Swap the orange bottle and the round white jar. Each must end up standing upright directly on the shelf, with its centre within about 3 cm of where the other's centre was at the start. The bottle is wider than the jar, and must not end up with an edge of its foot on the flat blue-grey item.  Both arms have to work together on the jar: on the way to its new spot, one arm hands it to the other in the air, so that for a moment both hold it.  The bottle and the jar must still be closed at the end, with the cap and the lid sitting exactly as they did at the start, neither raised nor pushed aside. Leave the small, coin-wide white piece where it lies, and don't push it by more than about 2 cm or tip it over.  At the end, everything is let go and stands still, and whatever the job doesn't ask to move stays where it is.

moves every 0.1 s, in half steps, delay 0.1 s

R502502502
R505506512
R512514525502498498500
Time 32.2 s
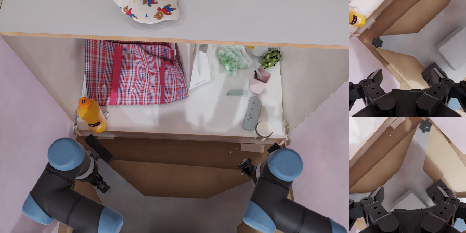C570 R566770290498600500571502429085 L442768295501600499572498431085

R522524540506498497500
R529536558508496495500
R537550573510496495500
R544562588511494493500
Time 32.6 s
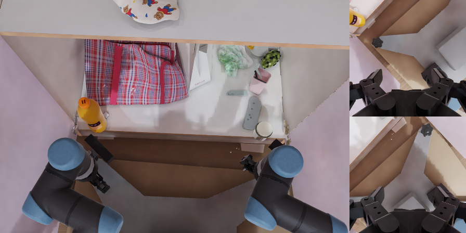C570 R568772294499600503571502430085 L442768295501600499572498431085

R551574602511494493500
R556584611513492491500
R559596621515492489500
R561606625517490488500
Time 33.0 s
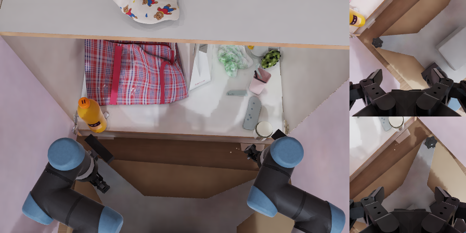C570 R574780306502600508573504432085 L442768295501600499572498431085

R562616629519490486500
R562624629519490486500
R560632627521490486500
R557638621521490484500
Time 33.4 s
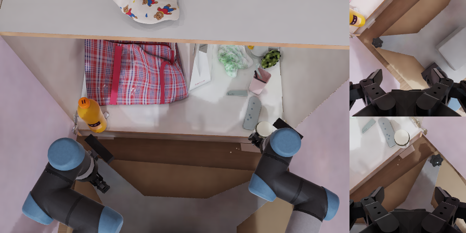C570 R582792322508598516576505435085 L442768295501600499572498431085

R553644616521490484500
R548648608523488484500
R541650599523488484500
R536650587522488482500
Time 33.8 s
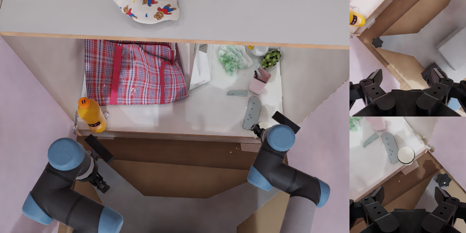C570 R590810338514595527579506439085 L442768295501600499572498431085

R531648576522488482500
R524644562522490482500
R519638551522490482500
R511632537522490482500
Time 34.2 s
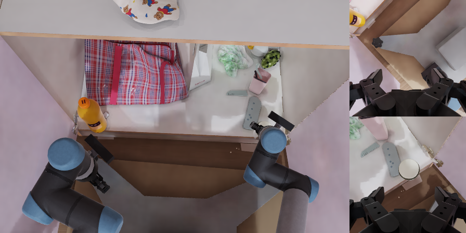C570 R594827348520591538582506443085 L442768295501600499572498431085

R506626526522490482500
R501618514520490482500
R496608504520490482500
R492598497518492482500
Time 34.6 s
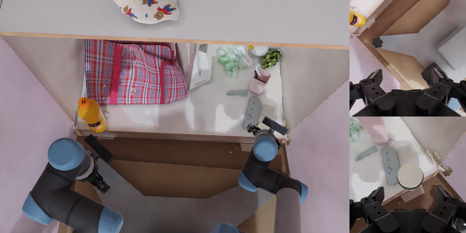C570 R595840351524585546584505447085 L442768295501600499572498431085

R489588489519492484500
R486578483517492484500
R484570477517494486500
R484560475515494487500
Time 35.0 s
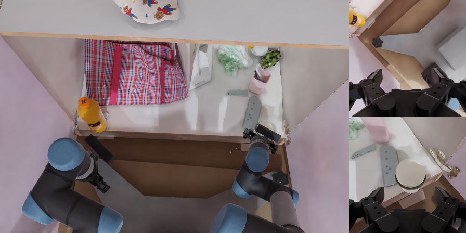C570 R595850351529579554586503450085 L442768295501600499572498431085

R482552474513494487500
R484544473511494489500
R484536473509496491500
R486530475507496493500
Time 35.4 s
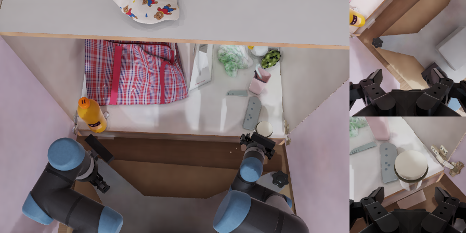C570 R593856348532573560588501452085 L442768295501600499572498431085

R486524479505498493500
R488518483504498496500
R491514487
R493510491
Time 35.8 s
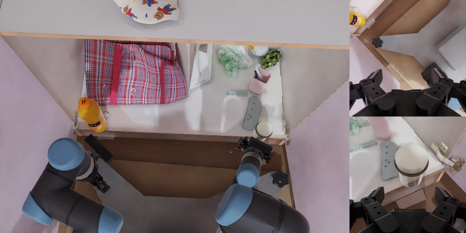C570 R592858347533571562588500453085 L442768295501600499572498431085

R495508492
R495508494
R495506494
R496506496
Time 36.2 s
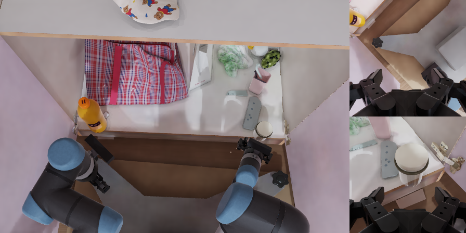C570 R592859346533571563588500453085 L442768295501600499572498431085

R496504496
hold
hold
hold
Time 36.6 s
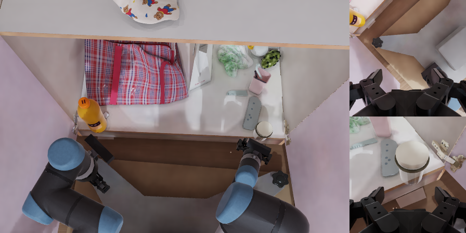C570 R591860345533571562588500453085 L442768295501600499572498431085

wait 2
R507500509508500497500 L507506507501508494500
R514502517513500493500 L514512517503514486500
R518504524519500490500 L520518524504520480500
R518504522517500490500 L518518522502518482500
R520504524519500490500 L520520524504520480500
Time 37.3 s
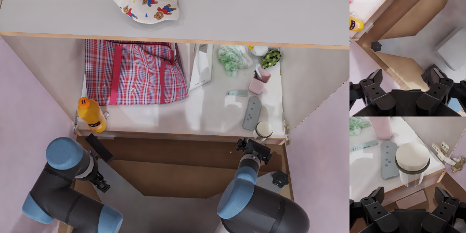C570 R592860347535567566589500453085 L443770297507600500568495427085

R522504526521500488500 L522522526504522478500
R525506528523500488500 L525524528504526476500
R520504524519500490500 L520518524504522480500
R520504526521500490500 L520520524504522478500
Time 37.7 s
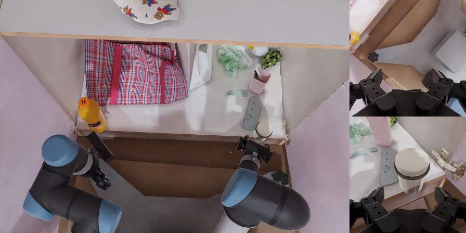C570 R594861350537561570589500454085 L446772299515599501561491421085

R520506526521502490500 L522520526504524478500
R523506530523502488500 L525522528504524474500
R520506524519502490500 L520520524504520480500
R520506526521500488500 L520520526504522478500
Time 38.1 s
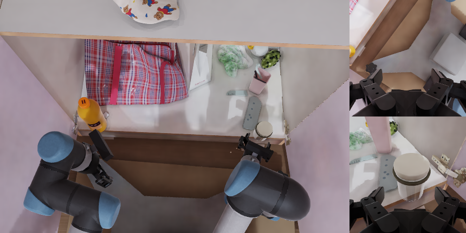C570 R596862353539553575589500453085 L448774302524597500552487416085

R520506526521500488500 L522522526504522478500
R523508528523500488500 L525524530504526474500
R518506524519500490500 L520520524502520480500
R520506524515500493500 L520520524504522478500
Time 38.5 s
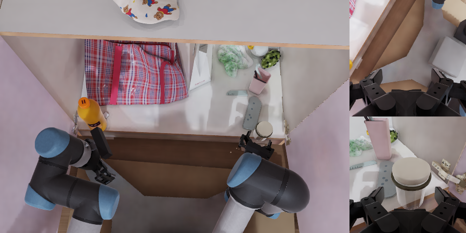C570 R598863356542543580589500454085 L452777306534594499541484410085

R520508526512500495500 L520520526504522478500
R521510528510500495500 L523522528504526474500
R518508524506502497500 L518518524504520480500
R518508524 L520520524504522478500
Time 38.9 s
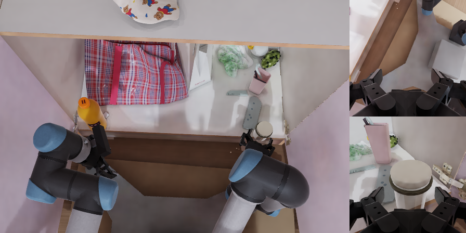C570 R600864359543539582589500454085 L454779309543590496531482407085

R518510526 L520520526504522478500
R519510528 L525524528504526476500
R516510525 L520520524504520480500
R512506517 L520520524504522478500
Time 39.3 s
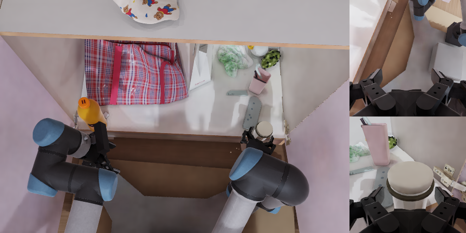C570 R602865362543538582588500453085 L457781312551586493520481404085

R509504511 L520520526504522476500
R507502505 L523522528504524474500
R504502504 L518518524504520480500
R504500502500500500460 L520520524504522478500
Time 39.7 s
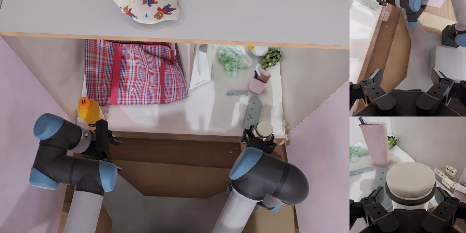C570 R602865363543538582588500453085 L460784315558581489509481402085

R504500502500500500460 L520520526504522478500
R504500502500500500460 L523520530506526475500
L518516524504520480500
R502500500500500500460 L520516526504522478500
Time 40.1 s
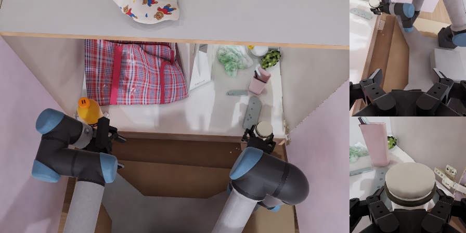C570 R602866363543538582588500453067 L462786317563576485499482402085

R500500500500500500460 L520516526504522476500
R500500498500500500460 L523518530504526474500
R500500498500500498460 L518516524504520480500
L520516526504522478500
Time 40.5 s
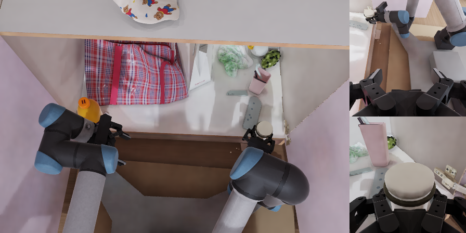C570 R603866364543538582588500453061 L464788320568570480488484402085

L520518526504522478500
L521518528504524476500
L518516524504520480500
R498492500 L516514523504518480500
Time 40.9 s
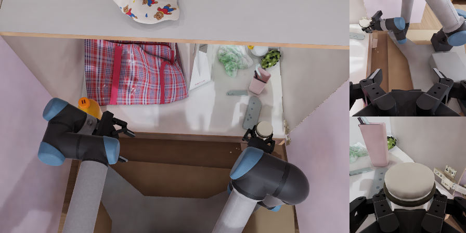C570 R603865363544538582588499453061 L467791323573563474476488404085

R498484500 L516512521502516482500
R498476500 L514512519503516484500
R498470502 L514510519503514484500
R498468502 L512510517503514486500
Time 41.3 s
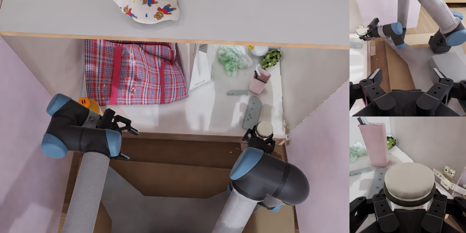C570 R603864363544538581588499453061 L469792325575558469468491406085

R498468502 L512510517503512488500
R498472502 L509508515501510490500
R498472502 L507508513501510490500
R498474502 L507506511501508490500
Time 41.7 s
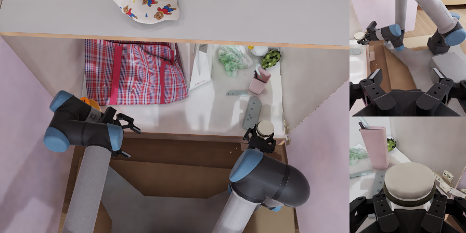C570 R603862363544538581588499453061 L470793327576555466464494407085

R498474502 L507506511501508492500
R498476502 L507504509501508492500
R498478502 L507504509501508492500
R498478502 L507504509501506494500
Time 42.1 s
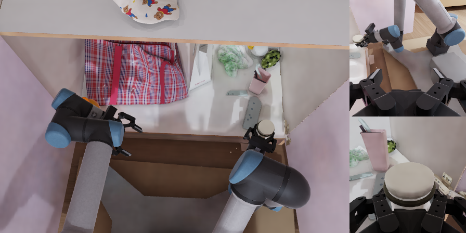C570 R603860363544538581588499453061 L471794328577552464460495408085

R498480502 L507504509501506494500
R498480502 L507504507501506494500
R498482502 L507502507501506494500
R498482502 L507502505499506494500
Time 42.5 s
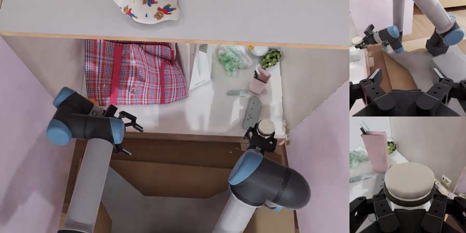C570 R603858363544538581588499453061 L472795329578550462458497409085

R498484502 L507502505500504496500
R498484502 L507502505500504496500
R498484502 L507502505
R498484502 L507502505502504496500
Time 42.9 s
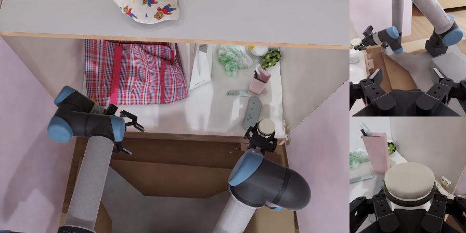C570 R603857363544538581588499453061 L472795329578549461456498410085

R498482502 L507502507502504496500
R498482502 L507502507502506496500
R498482502 L507502507502506496500
R498484500 L507502505500504496500
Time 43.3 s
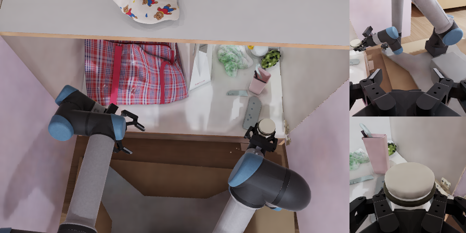C570 R603856363544538581588499453061 L473796330578548460454499411085

R498486500 L504502504
R498488500 L504502504
R498490502
R498492502
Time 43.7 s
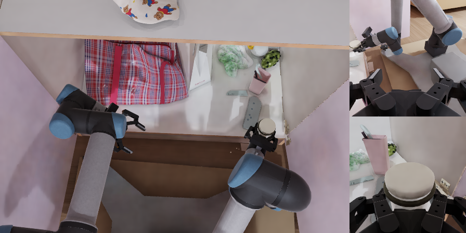C570 R603856363544538581588499453061 L473796330578547459454500411085

R498492502
R498494502
R498496502
hold
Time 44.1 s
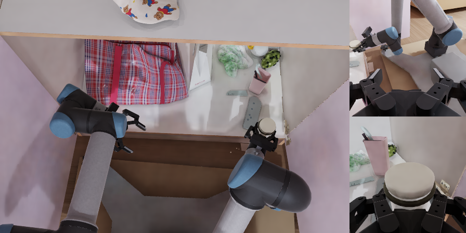C570 R603855363544538582588499453061 L473796331578547459453500412085

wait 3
R490498503500496500490
R467490513496486500490
R430476528492472501490
R383456541488454499490
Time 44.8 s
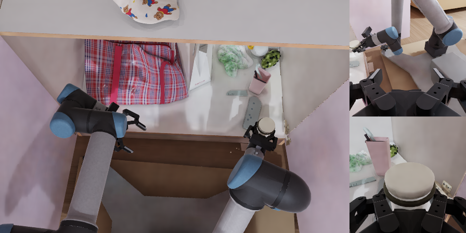C570 R601854364541538583590499456061 L474796331578547459453500412085

R332436547486436497490
R281416544484420497490
R236398530484404497490
R283416516486424497490
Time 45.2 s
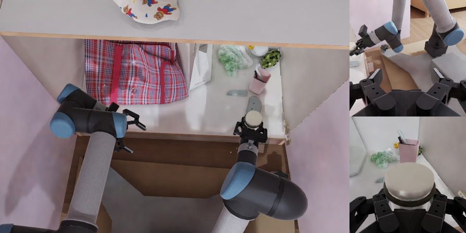C570 R580846371518544588598497482061 L474796331578547459453500412085

R256404492488414497490
R234390462492408499490
R286410461494426501490
R257392433496416502490
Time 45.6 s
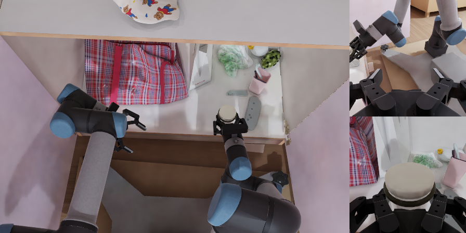C570 R554835370490548587599496514061 L473796331578547459453500412085

R242378403498408504490
R293400414500426504490
R279386383503418506490
R279376359505416510490
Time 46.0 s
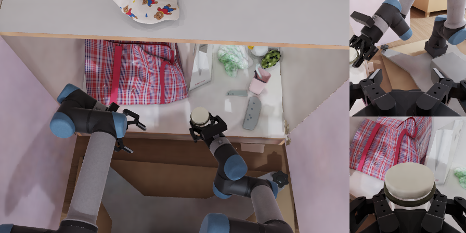C570 R525822362460548578588497547061 L473796331578547459453500412085

R327402381505434508490
R325394361505432512490
R336394354507434513490
R346394349507436513490
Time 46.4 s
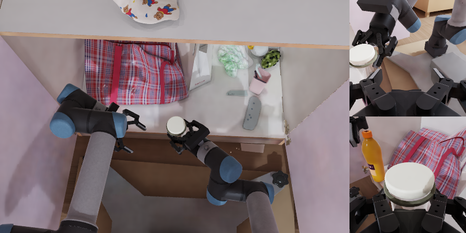C570 R500807345434544561568499573061 L473796331578547459453500412085

R367402357507444513490
R399424387507456511490
R435450422505472508490
R464472453503484506490
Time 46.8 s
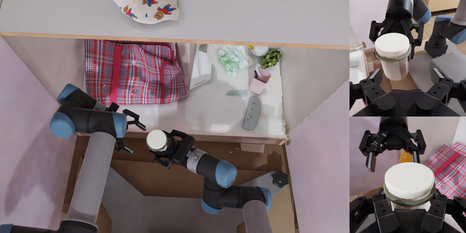C570 R484796329420539546550500587061 L473796331578547459453500412085

R482488476500492502490
R491496489
R495500494
hold
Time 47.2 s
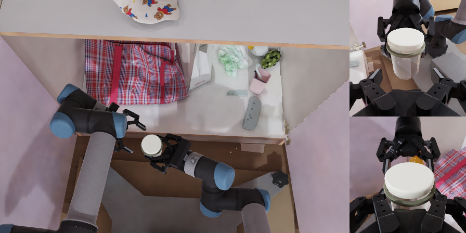C570 R482794326418538544547500588061 L473796331578547459453500412085

hold
hold
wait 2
L508506495500500500493
L517512490500500500493
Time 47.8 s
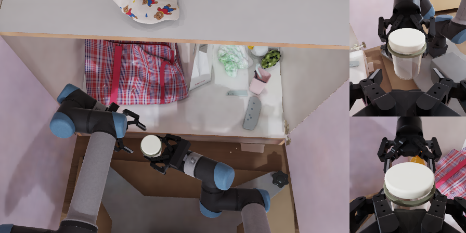C570 R482795326418538543547500588061 L473796331578547459453500412085

L525518486500500500493
L532522481
L536524481
L534522481
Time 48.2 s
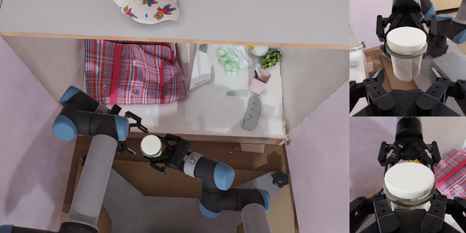C570 R482795326418538543547500588061 L476798329578547459453500411078

L536522481
L536522481
L538522480
L540524480
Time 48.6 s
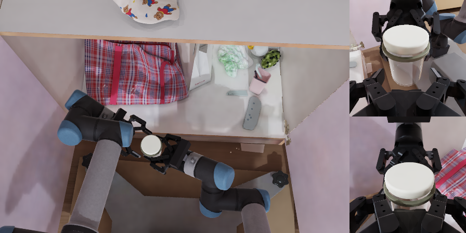C570 R482795326418538543547500588061 L480801327578547459453500411078

L540524480
L536520481
R502500500 L527514486502502500494
R502498500 L519506490500502500494
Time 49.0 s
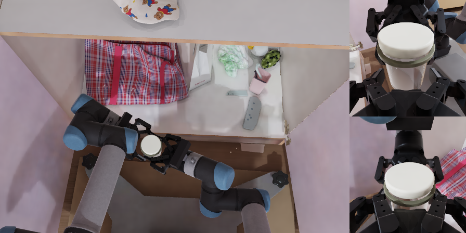C570 R482795326418538543547500588061 L484804325578547459453500411078

R502496500 L512500495500502498489
R500496500 L508498497500500498489
R500494500 L504496498500500498488
R500492500 L504494498500500500490
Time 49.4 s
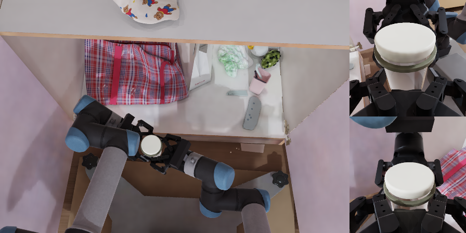C570 R482795326418538543547501588061 L485804324578547459453500412070

R500490500 L504494500500500500489
R500490502 L504494500500500500491
R500488502 L502494500500500500460
R500488502 L502494500500500500460
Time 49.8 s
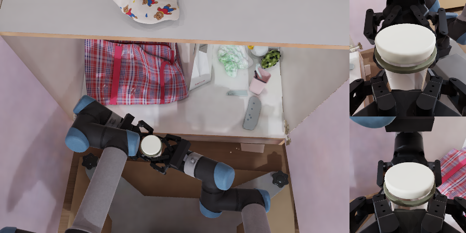C570 R482795326418538543547501588061 L485804324578547459453500412061

R500488502 L502494500500500500460
R500490502 L502494500500500500460
R500490502 L502496500500500500460
R500492502 L502496500
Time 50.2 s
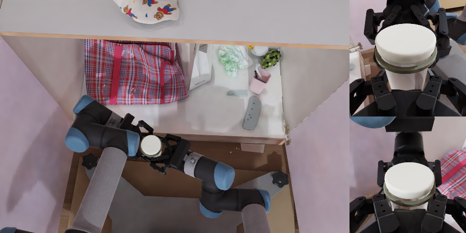C570 R482794326418538543547501588061 L485803324578547459453500412061

R502490502502500500524 L502496500
R502492502502500500524
R502492502502500500524
R502494502502500500524
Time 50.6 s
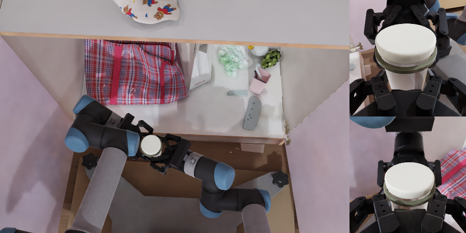C570 R482794326418538543547501588061 L485803324578547459454500411061

R512490497502500500523 L494496503
R521490490500500500508 L487492507
R529488483 L479486512
R534488481 L473484516
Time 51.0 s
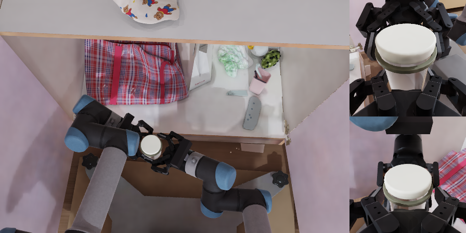C570 R484792325418538544547500588085 L485802324578547459453500412061

R536490477 L472484519
R536490477 L470484519
R536492477 L470486519
R534494479 L471486517
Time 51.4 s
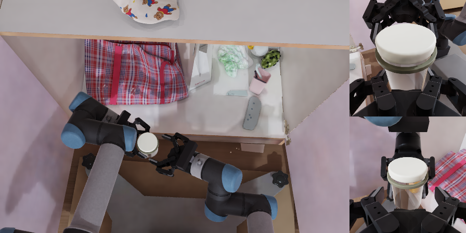C570 R488789323418538544547499588085 L482800326578547459453500412061

R530496481 L473488516
R521496486498502498500 L477488514500484500490
R513496489496506496500 L481486512500468500490
R507494493493510495500 L483486512500452500490
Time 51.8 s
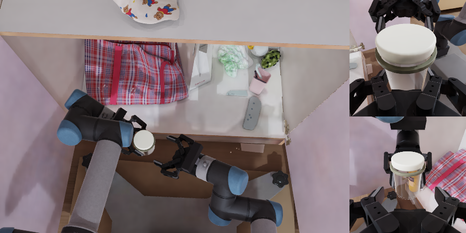C570 R491787322418538544547499588085 L479798327579547460455500411061

R504494496493512493500 L483482510500442500490
R502492496491514493500 L485480507500436498490
R500492496493514491500 L483478508500434498490
R498490496493514491500 L484478505502432498490
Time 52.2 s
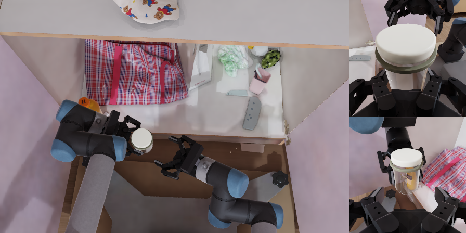C570 R492786321422541547551500586085 L478797329585548478475500403061

R498490498493514491500 L482478506502432498490
R498490498491512491500 L482478504502432498490
R498490498491512491500 L482476504502430498490
R498490498491512491500 L482476504500430498490
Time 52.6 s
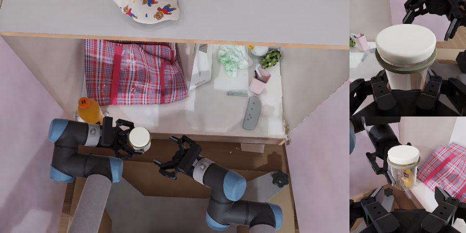C570 R492784321426545550556500583085 L476794330588548502503500400061

R498490498491514491500 L482476504500430498490
R498494498493510493500 L486482503500448496490
R498498498496508496500 L490486501502464496490
R498502496 L494492501502480498490
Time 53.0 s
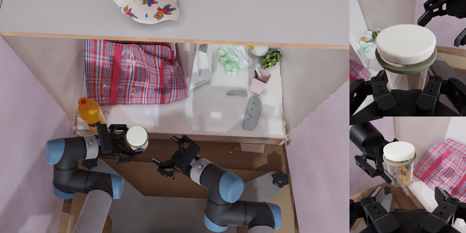C570 R493782321431549553561500579085 L474792330583548528532500405061

R496504496 L498496500502490498490
R496504496
R496506496
R498506498
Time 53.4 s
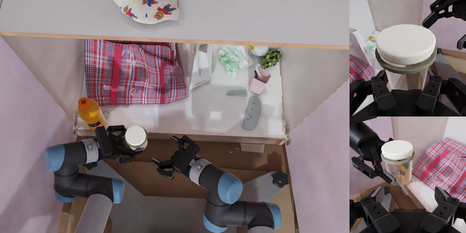C570 R492782321432550554562500579085 L473791331583547532536500407061

R498506498
R498506498
R500506500
R500504500
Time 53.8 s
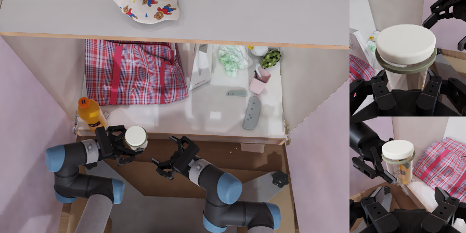C570 R492782321432550553562500579085 L473791330583546532536500407061

hold
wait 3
L498504502498498502490
L495520509498494502490
L490542519497488506490
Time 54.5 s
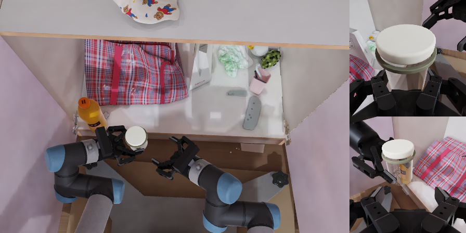C570 R492783321432550553562500579085 L473792330582547532536500407061

L483570530497480508490
L473600539495472510490
L464624545493462513490
L454644548493454515490
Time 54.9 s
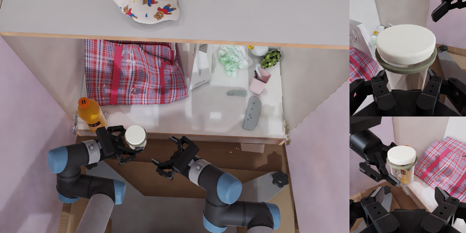C570 R492783321432550553562500579085 L471800334578550538544500410061

L442656547493446515490
L430660544495440514490
L417658536497434512490
L406652525499430510490
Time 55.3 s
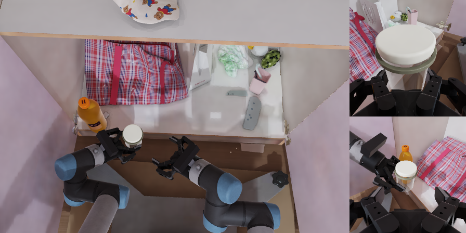C570 R492783321432550553562500579085 L465816339566555551560501420061

L395640513501426506490
L388622500502424504490
L380604487506424499490
L377584475508426497490
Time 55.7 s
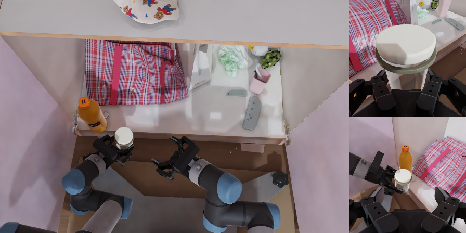C570 R492783321432550553562500579085 L452835342544557569583504445061

L376564465511428493490
L378546459513432493490
L383528454513436491490
L393516453513444491490
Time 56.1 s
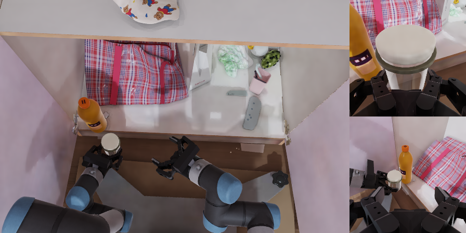C570 R492783321432550553562500579085 L437843338523553582596504471061

L408506454513452491490
L424500461511460491490
L445498469509472493490
L464498479506480495490
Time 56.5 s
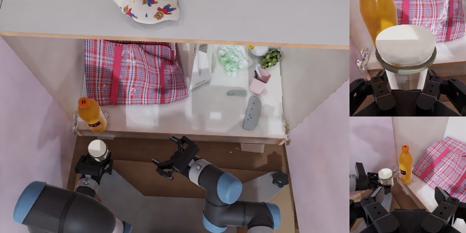C570 R492783321432550553562500579085 L428844333509549587599501488061

L479498488504488498490
L487500493502494498490
L494500497
L496500496
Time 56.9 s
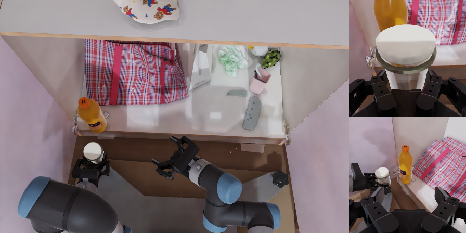C570 R492783321432550553562500579085 L425844332505547588600500494061

hold
hold
hold
hold
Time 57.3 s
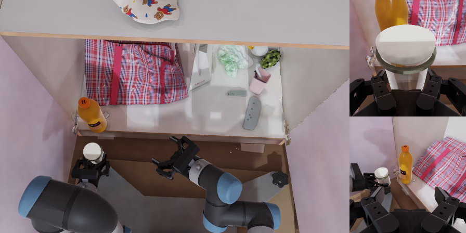C570 R492783321432550553562500579085 L424844331505547588600500495061

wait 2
R495498509
R483496530500498498500
R460492564
R429494603498498496500
R390502640497498494500
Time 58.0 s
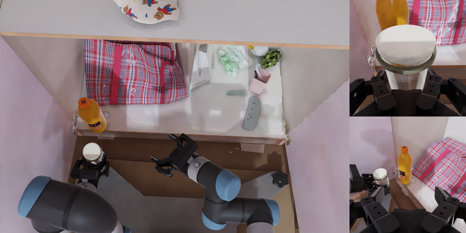C570 R490782324432550553562500579085 L424844331505547588600500495061

R349518670
R306540686
R336540645
R308560640
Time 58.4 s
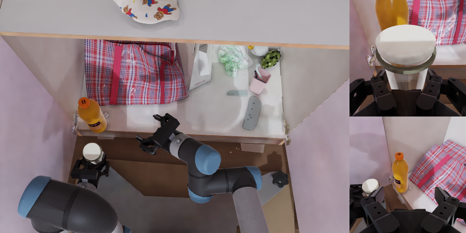C570 R472783346433552552561499579085 L424844331505547588600500495061

R286580626
R326570594
R307586586500500504500
R305594568
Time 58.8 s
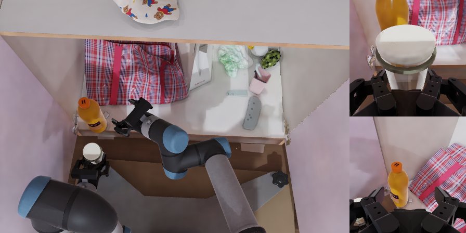C570 R451791360433552552561499579085 L424844331505547588600500495061

R312596555501500506500
R341584538
R388562522
R431542510
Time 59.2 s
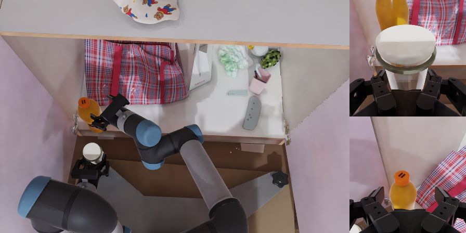C570 R430800367432551553561500579085 L424844331505547588600500495061

R462526503
R480516500
R488512499
R492508499
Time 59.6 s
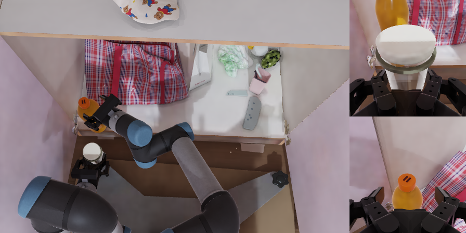C570 R426803367432550553561500579085 L424844331505547588600500495061

R494508499
R498506498
hold
hold
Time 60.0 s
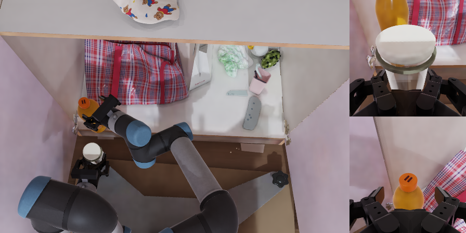C570 R425804367432550553561500579085 L424844331505547588600500495061

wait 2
R492506505
R485512509
R477518516
R470522521
R468524523
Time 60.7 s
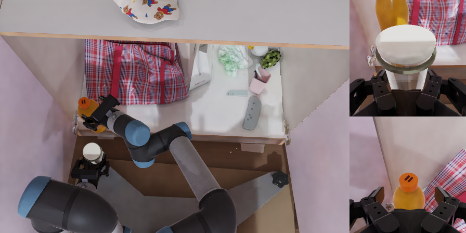C570 R424805368432551552561501579085 L424844331505547588600500495061

R474518518
R472518521502502500487
R472518521502502500487
R470520523502500500487
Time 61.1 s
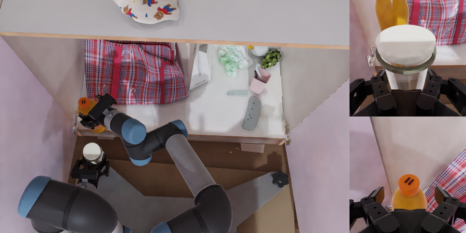C570 R421808370432551553561500579085 L424844331505547588600500495061

R466522525
R466522525
R472516521
R481512516
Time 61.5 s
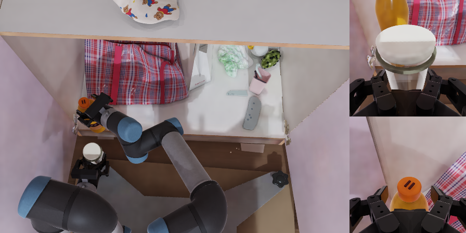C570 R417811373432550553561500579072 L424844331505547588600500495061

R489506509
R493504507500502500460
R494502505500502500460
R496500502500502500460
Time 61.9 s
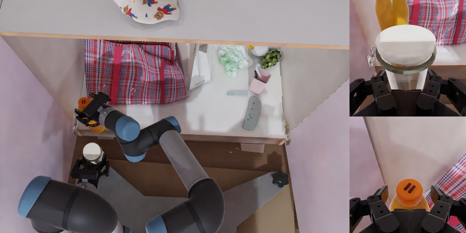C570 R415812374432550553561500579072 L424844331505547588600500495061

hold
R498500502500500500460
R500498502500500500460
R500500502500500500461
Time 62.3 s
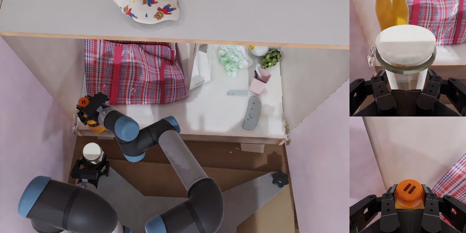C570 R415812375432550553562500579039 L424844331505547588600500495061

R500500500500500500461
R502488498500500500461
R502476498
R504464496
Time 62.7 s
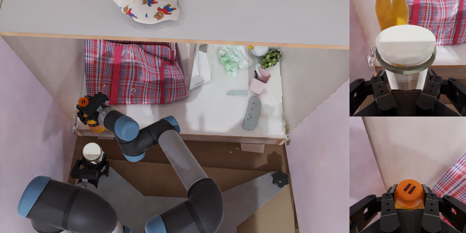C570 R415812375432550553562500579038 L424844331505547588600500495061

R504458496
R511452491
R517448484
R524446480
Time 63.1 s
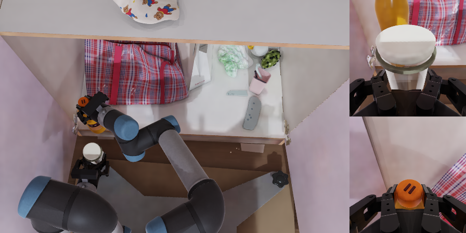C570 R415810374432551553562500579038 L424844331505547588600500495061

R528448477
R532450475
R534450475
R536450475
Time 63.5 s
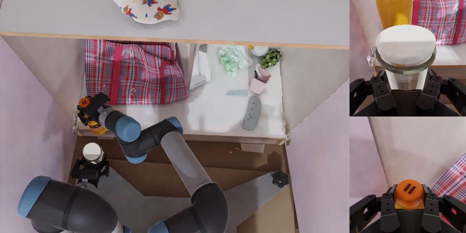C570 R417806371432551553562500579038 L424844331505547588600500495061

R532454477
R527462484
R519470488
R513476493
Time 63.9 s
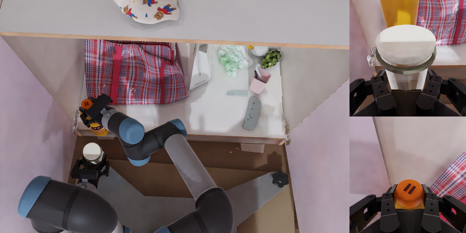C570 R421803369432551553562500579038 L424844331505547588600500495061

R510478497
R508480499
R506480499
R506482499
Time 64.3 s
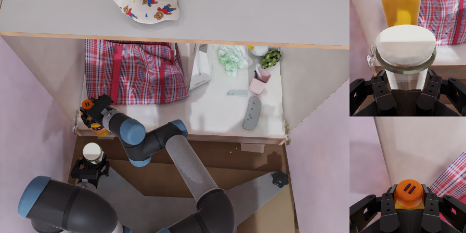C570 R421802368432551553562500579038 L424844331505547588600500495061

R504486500
R502492500
hold
hold
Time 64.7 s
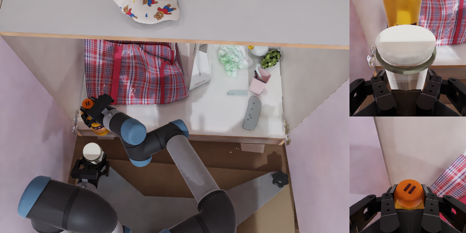C570 R422800368432550553562500579038 L424844331505547588600500495061

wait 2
R498504500
R498504500
R498504500
R500504500
R500504500
R500504500
R523504514498506500490
R595504550498522498490
R703502594496548498490
R693498589498544498490
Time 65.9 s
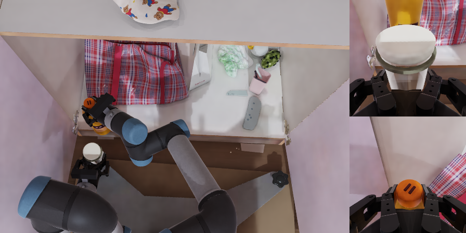C570 R428801371435551556565500576038 L424844331505547588600500495061

R801494613498570498490
R743492585500556498490
R854490591498580498490
R783490565500564498490
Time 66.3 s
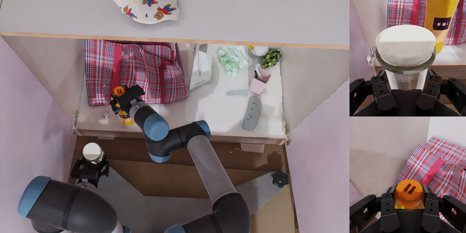C570 R459801384451552570582500557038 L424844331505547588600500495061

R717490545500548500490
R814490534500570500490
R749490520500556500490
R881490498500588500490
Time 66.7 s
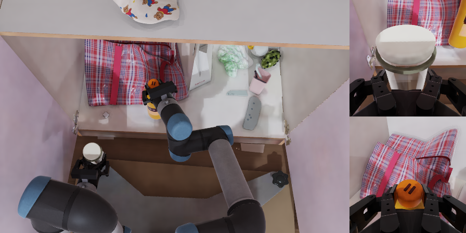C570 R492801390471553580594500534038 L424844331505547588600500495061

R808490490500570500490
R736492485502554500490
R813492450502574500490
R743492454502558500490
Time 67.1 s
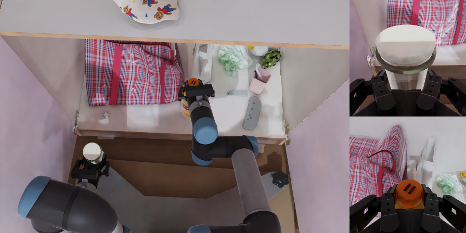C570 R525801390493553584600500509038 L424844331505547588600500495061

R841494407504584500490
R770494418504568500490
R701494432504552500490
R739494394504564498490
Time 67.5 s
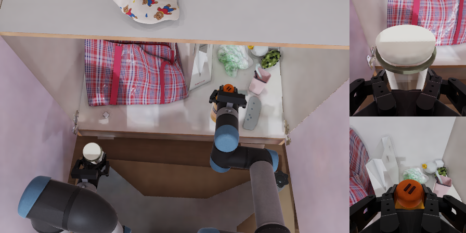C570 R559801383517553583598500480038 L424844331505547588600500495061

R767496360504574498490
R728496375504564498490
R723496362504566498490
R670496382504552498490
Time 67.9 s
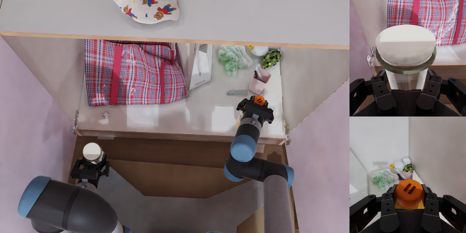C570 R590801368541552575588499452038 L424844331505547588600500495061

R619496413504538500490
R573496441502524500490
R539496466502512500490
R520496482502506500490
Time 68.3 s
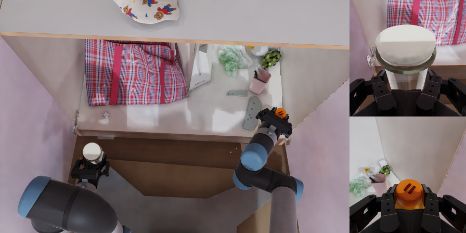C570 R603801359552551569580500440038 L424844331505547588600500495061

R509494489
R505494493
R504494496
R502496498
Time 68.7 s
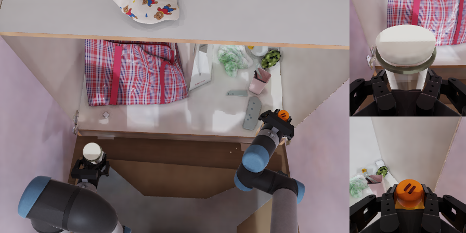C570 R605801357553550568579500439038 L424844331505547588600500495061

hold
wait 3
L499506514500498500490
L496522549500492500490
L489544597500484500490
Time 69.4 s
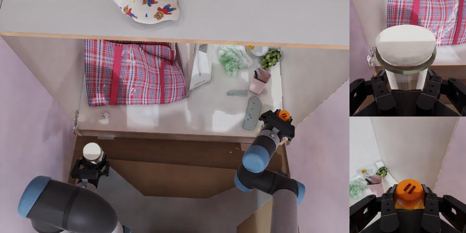C570 R605800357553550568579500439038 L424844332504547588600500495061

L481568648500476500490
L471590687500468500490
L463604710500464500490
L456610709500462500490
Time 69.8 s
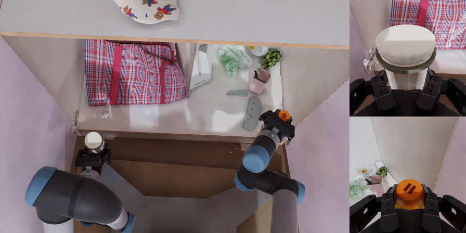C570 R605800357553550568579500439038 L423851347497547588600500503061

L457604687500466500490
L461584646500472500490
L473558597500482500490
L481534556500488500490
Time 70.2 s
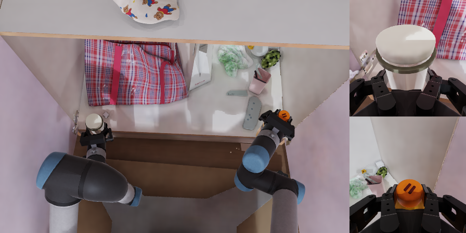C570 R605800357553550568579500439038 L419863370485547587599500517061

L487518529500494500490
L491508513
L493504507
L494502503
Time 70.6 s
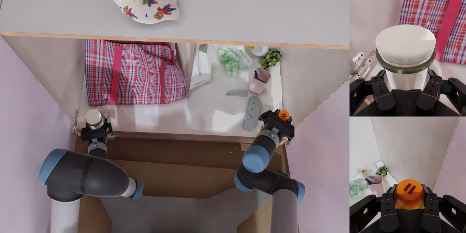C570 R605800357553550568579500439038 L417866375482547586598500520061

L496502502
hold
hold
hold
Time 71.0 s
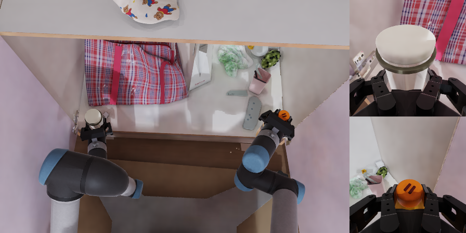C570 R605800357553550568579500439038 L417866375482547586598500521061

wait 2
R505504510 L500504498
R508510521 L500510498
R513514531 L500516498
R513512529 L500514500
R513518529 L500516500
R513522529 L502516500
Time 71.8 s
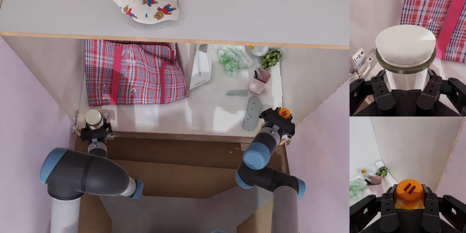C570 R606802360553551568579500439038 L416868375482547586598500521061

R513526531 L502518500
R510524525 L502514500
R508528521 L502516502
R507532515 L502516502
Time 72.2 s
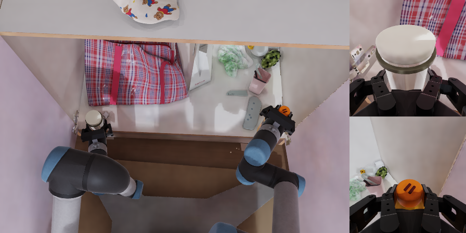C570 R607805363553551568579500439038 L416870375482547586598500521061

R505538514 L502518502
R505532510 L502514502
R503526508 L502512500
R502520504 L502510500
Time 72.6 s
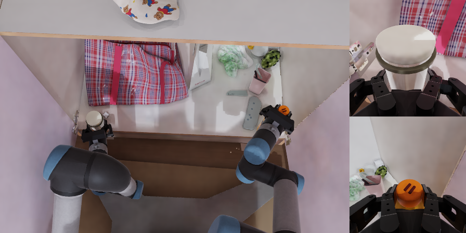C570 R608809365553550568579500439038 L416872375482547586598500521061

R500516502 L502510500
R500514500 L502510500
R500514498 L502510502
R500514498 L502508502
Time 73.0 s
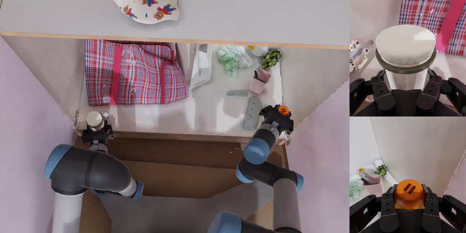C570 R608810365553550568579500439038 L416873375482547586598500521061

R500512498500500500540 L502504502500500500524
R500508498500500500540 L502502500500500500524
R500506498500500500540 L502502500500500500524
R500504496500500500540 L502502500500500500524
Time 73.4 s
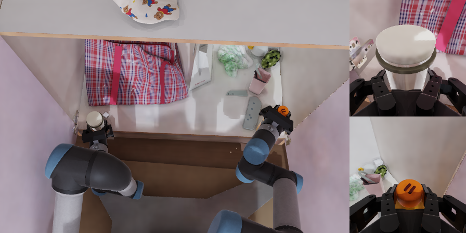C570 R608811366553550569579500439043 L416874375481547586598500521061

R500504496500500500540 L502502500500500500524
R500506496498500500528 L502500500500500500509
R493498491498500500515 L505492490
R488490483498500500506 L506486481
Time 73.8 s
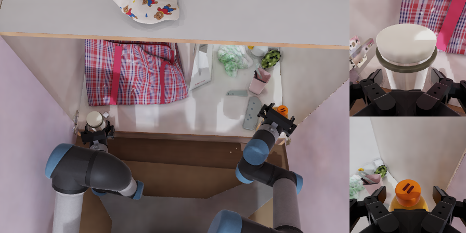C570 R608811365553550569579500439081 L416874375481547586598500521085

R482482478 L507480471
R480476474 L509474465
R477472472 L509470461
R475470470 L510468459
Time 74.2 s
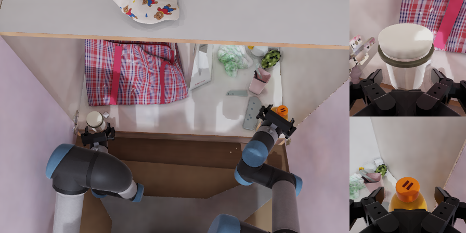C570 R606810363553550568579500439085 L417873371481548586598500521085

R480474476 L507472469
R480474476 L507472469
R480474476 L507472467
R478472474 L509470465
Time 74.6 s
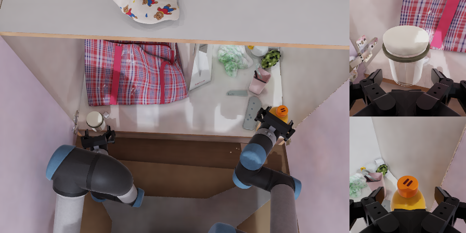C570 R604807360553550568579500439085 L418871368481548586598500521085

R475470472 L509468461
R475470470 L510466459
R475468470 L510466459
R480476476 L507472467
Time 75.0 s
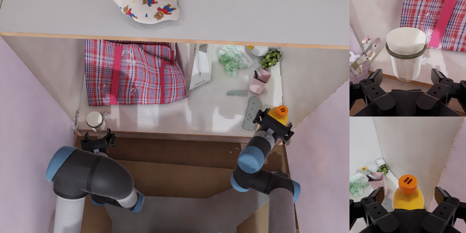C570 R602804357553550568579500439085 L419868363481548586598500521085

R486482483 L506478477
R491488489 L503484488
R493494495 L501488494
R496496496 L502490498
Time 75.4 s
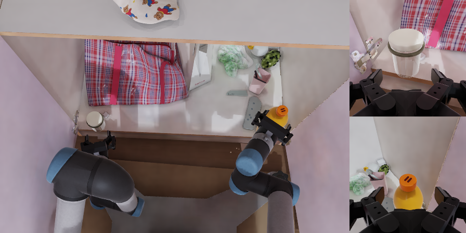C570 R600801354553550568579500439085 L420866360481548586598500521085

R498498498 L500492498
L500494500
L500496500
hold
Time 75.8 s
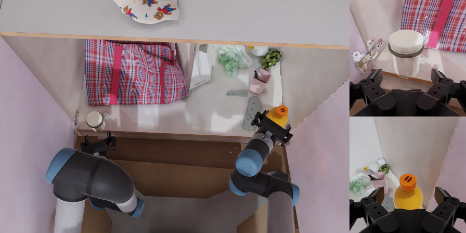C570 R600801354553550568579500439085 L420865360481547586598500521085

hold
hold
hold
hold
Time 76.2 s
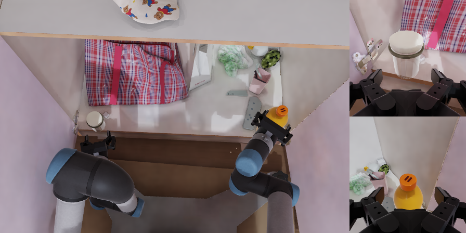C570 R600801354553550568579500439085 L420864360481547586598500521085

hold
hold
hold
hold
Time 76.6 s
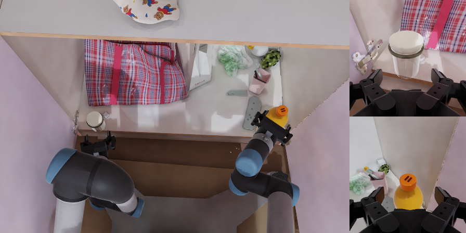C570 R600801354553550568579500439085 L420864360481547586598500521085

hold
hold
hold
hold
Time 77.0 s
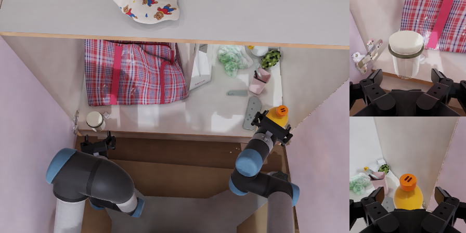C570 R600801354553550568579500439085 L420864360481547586598500521085

done
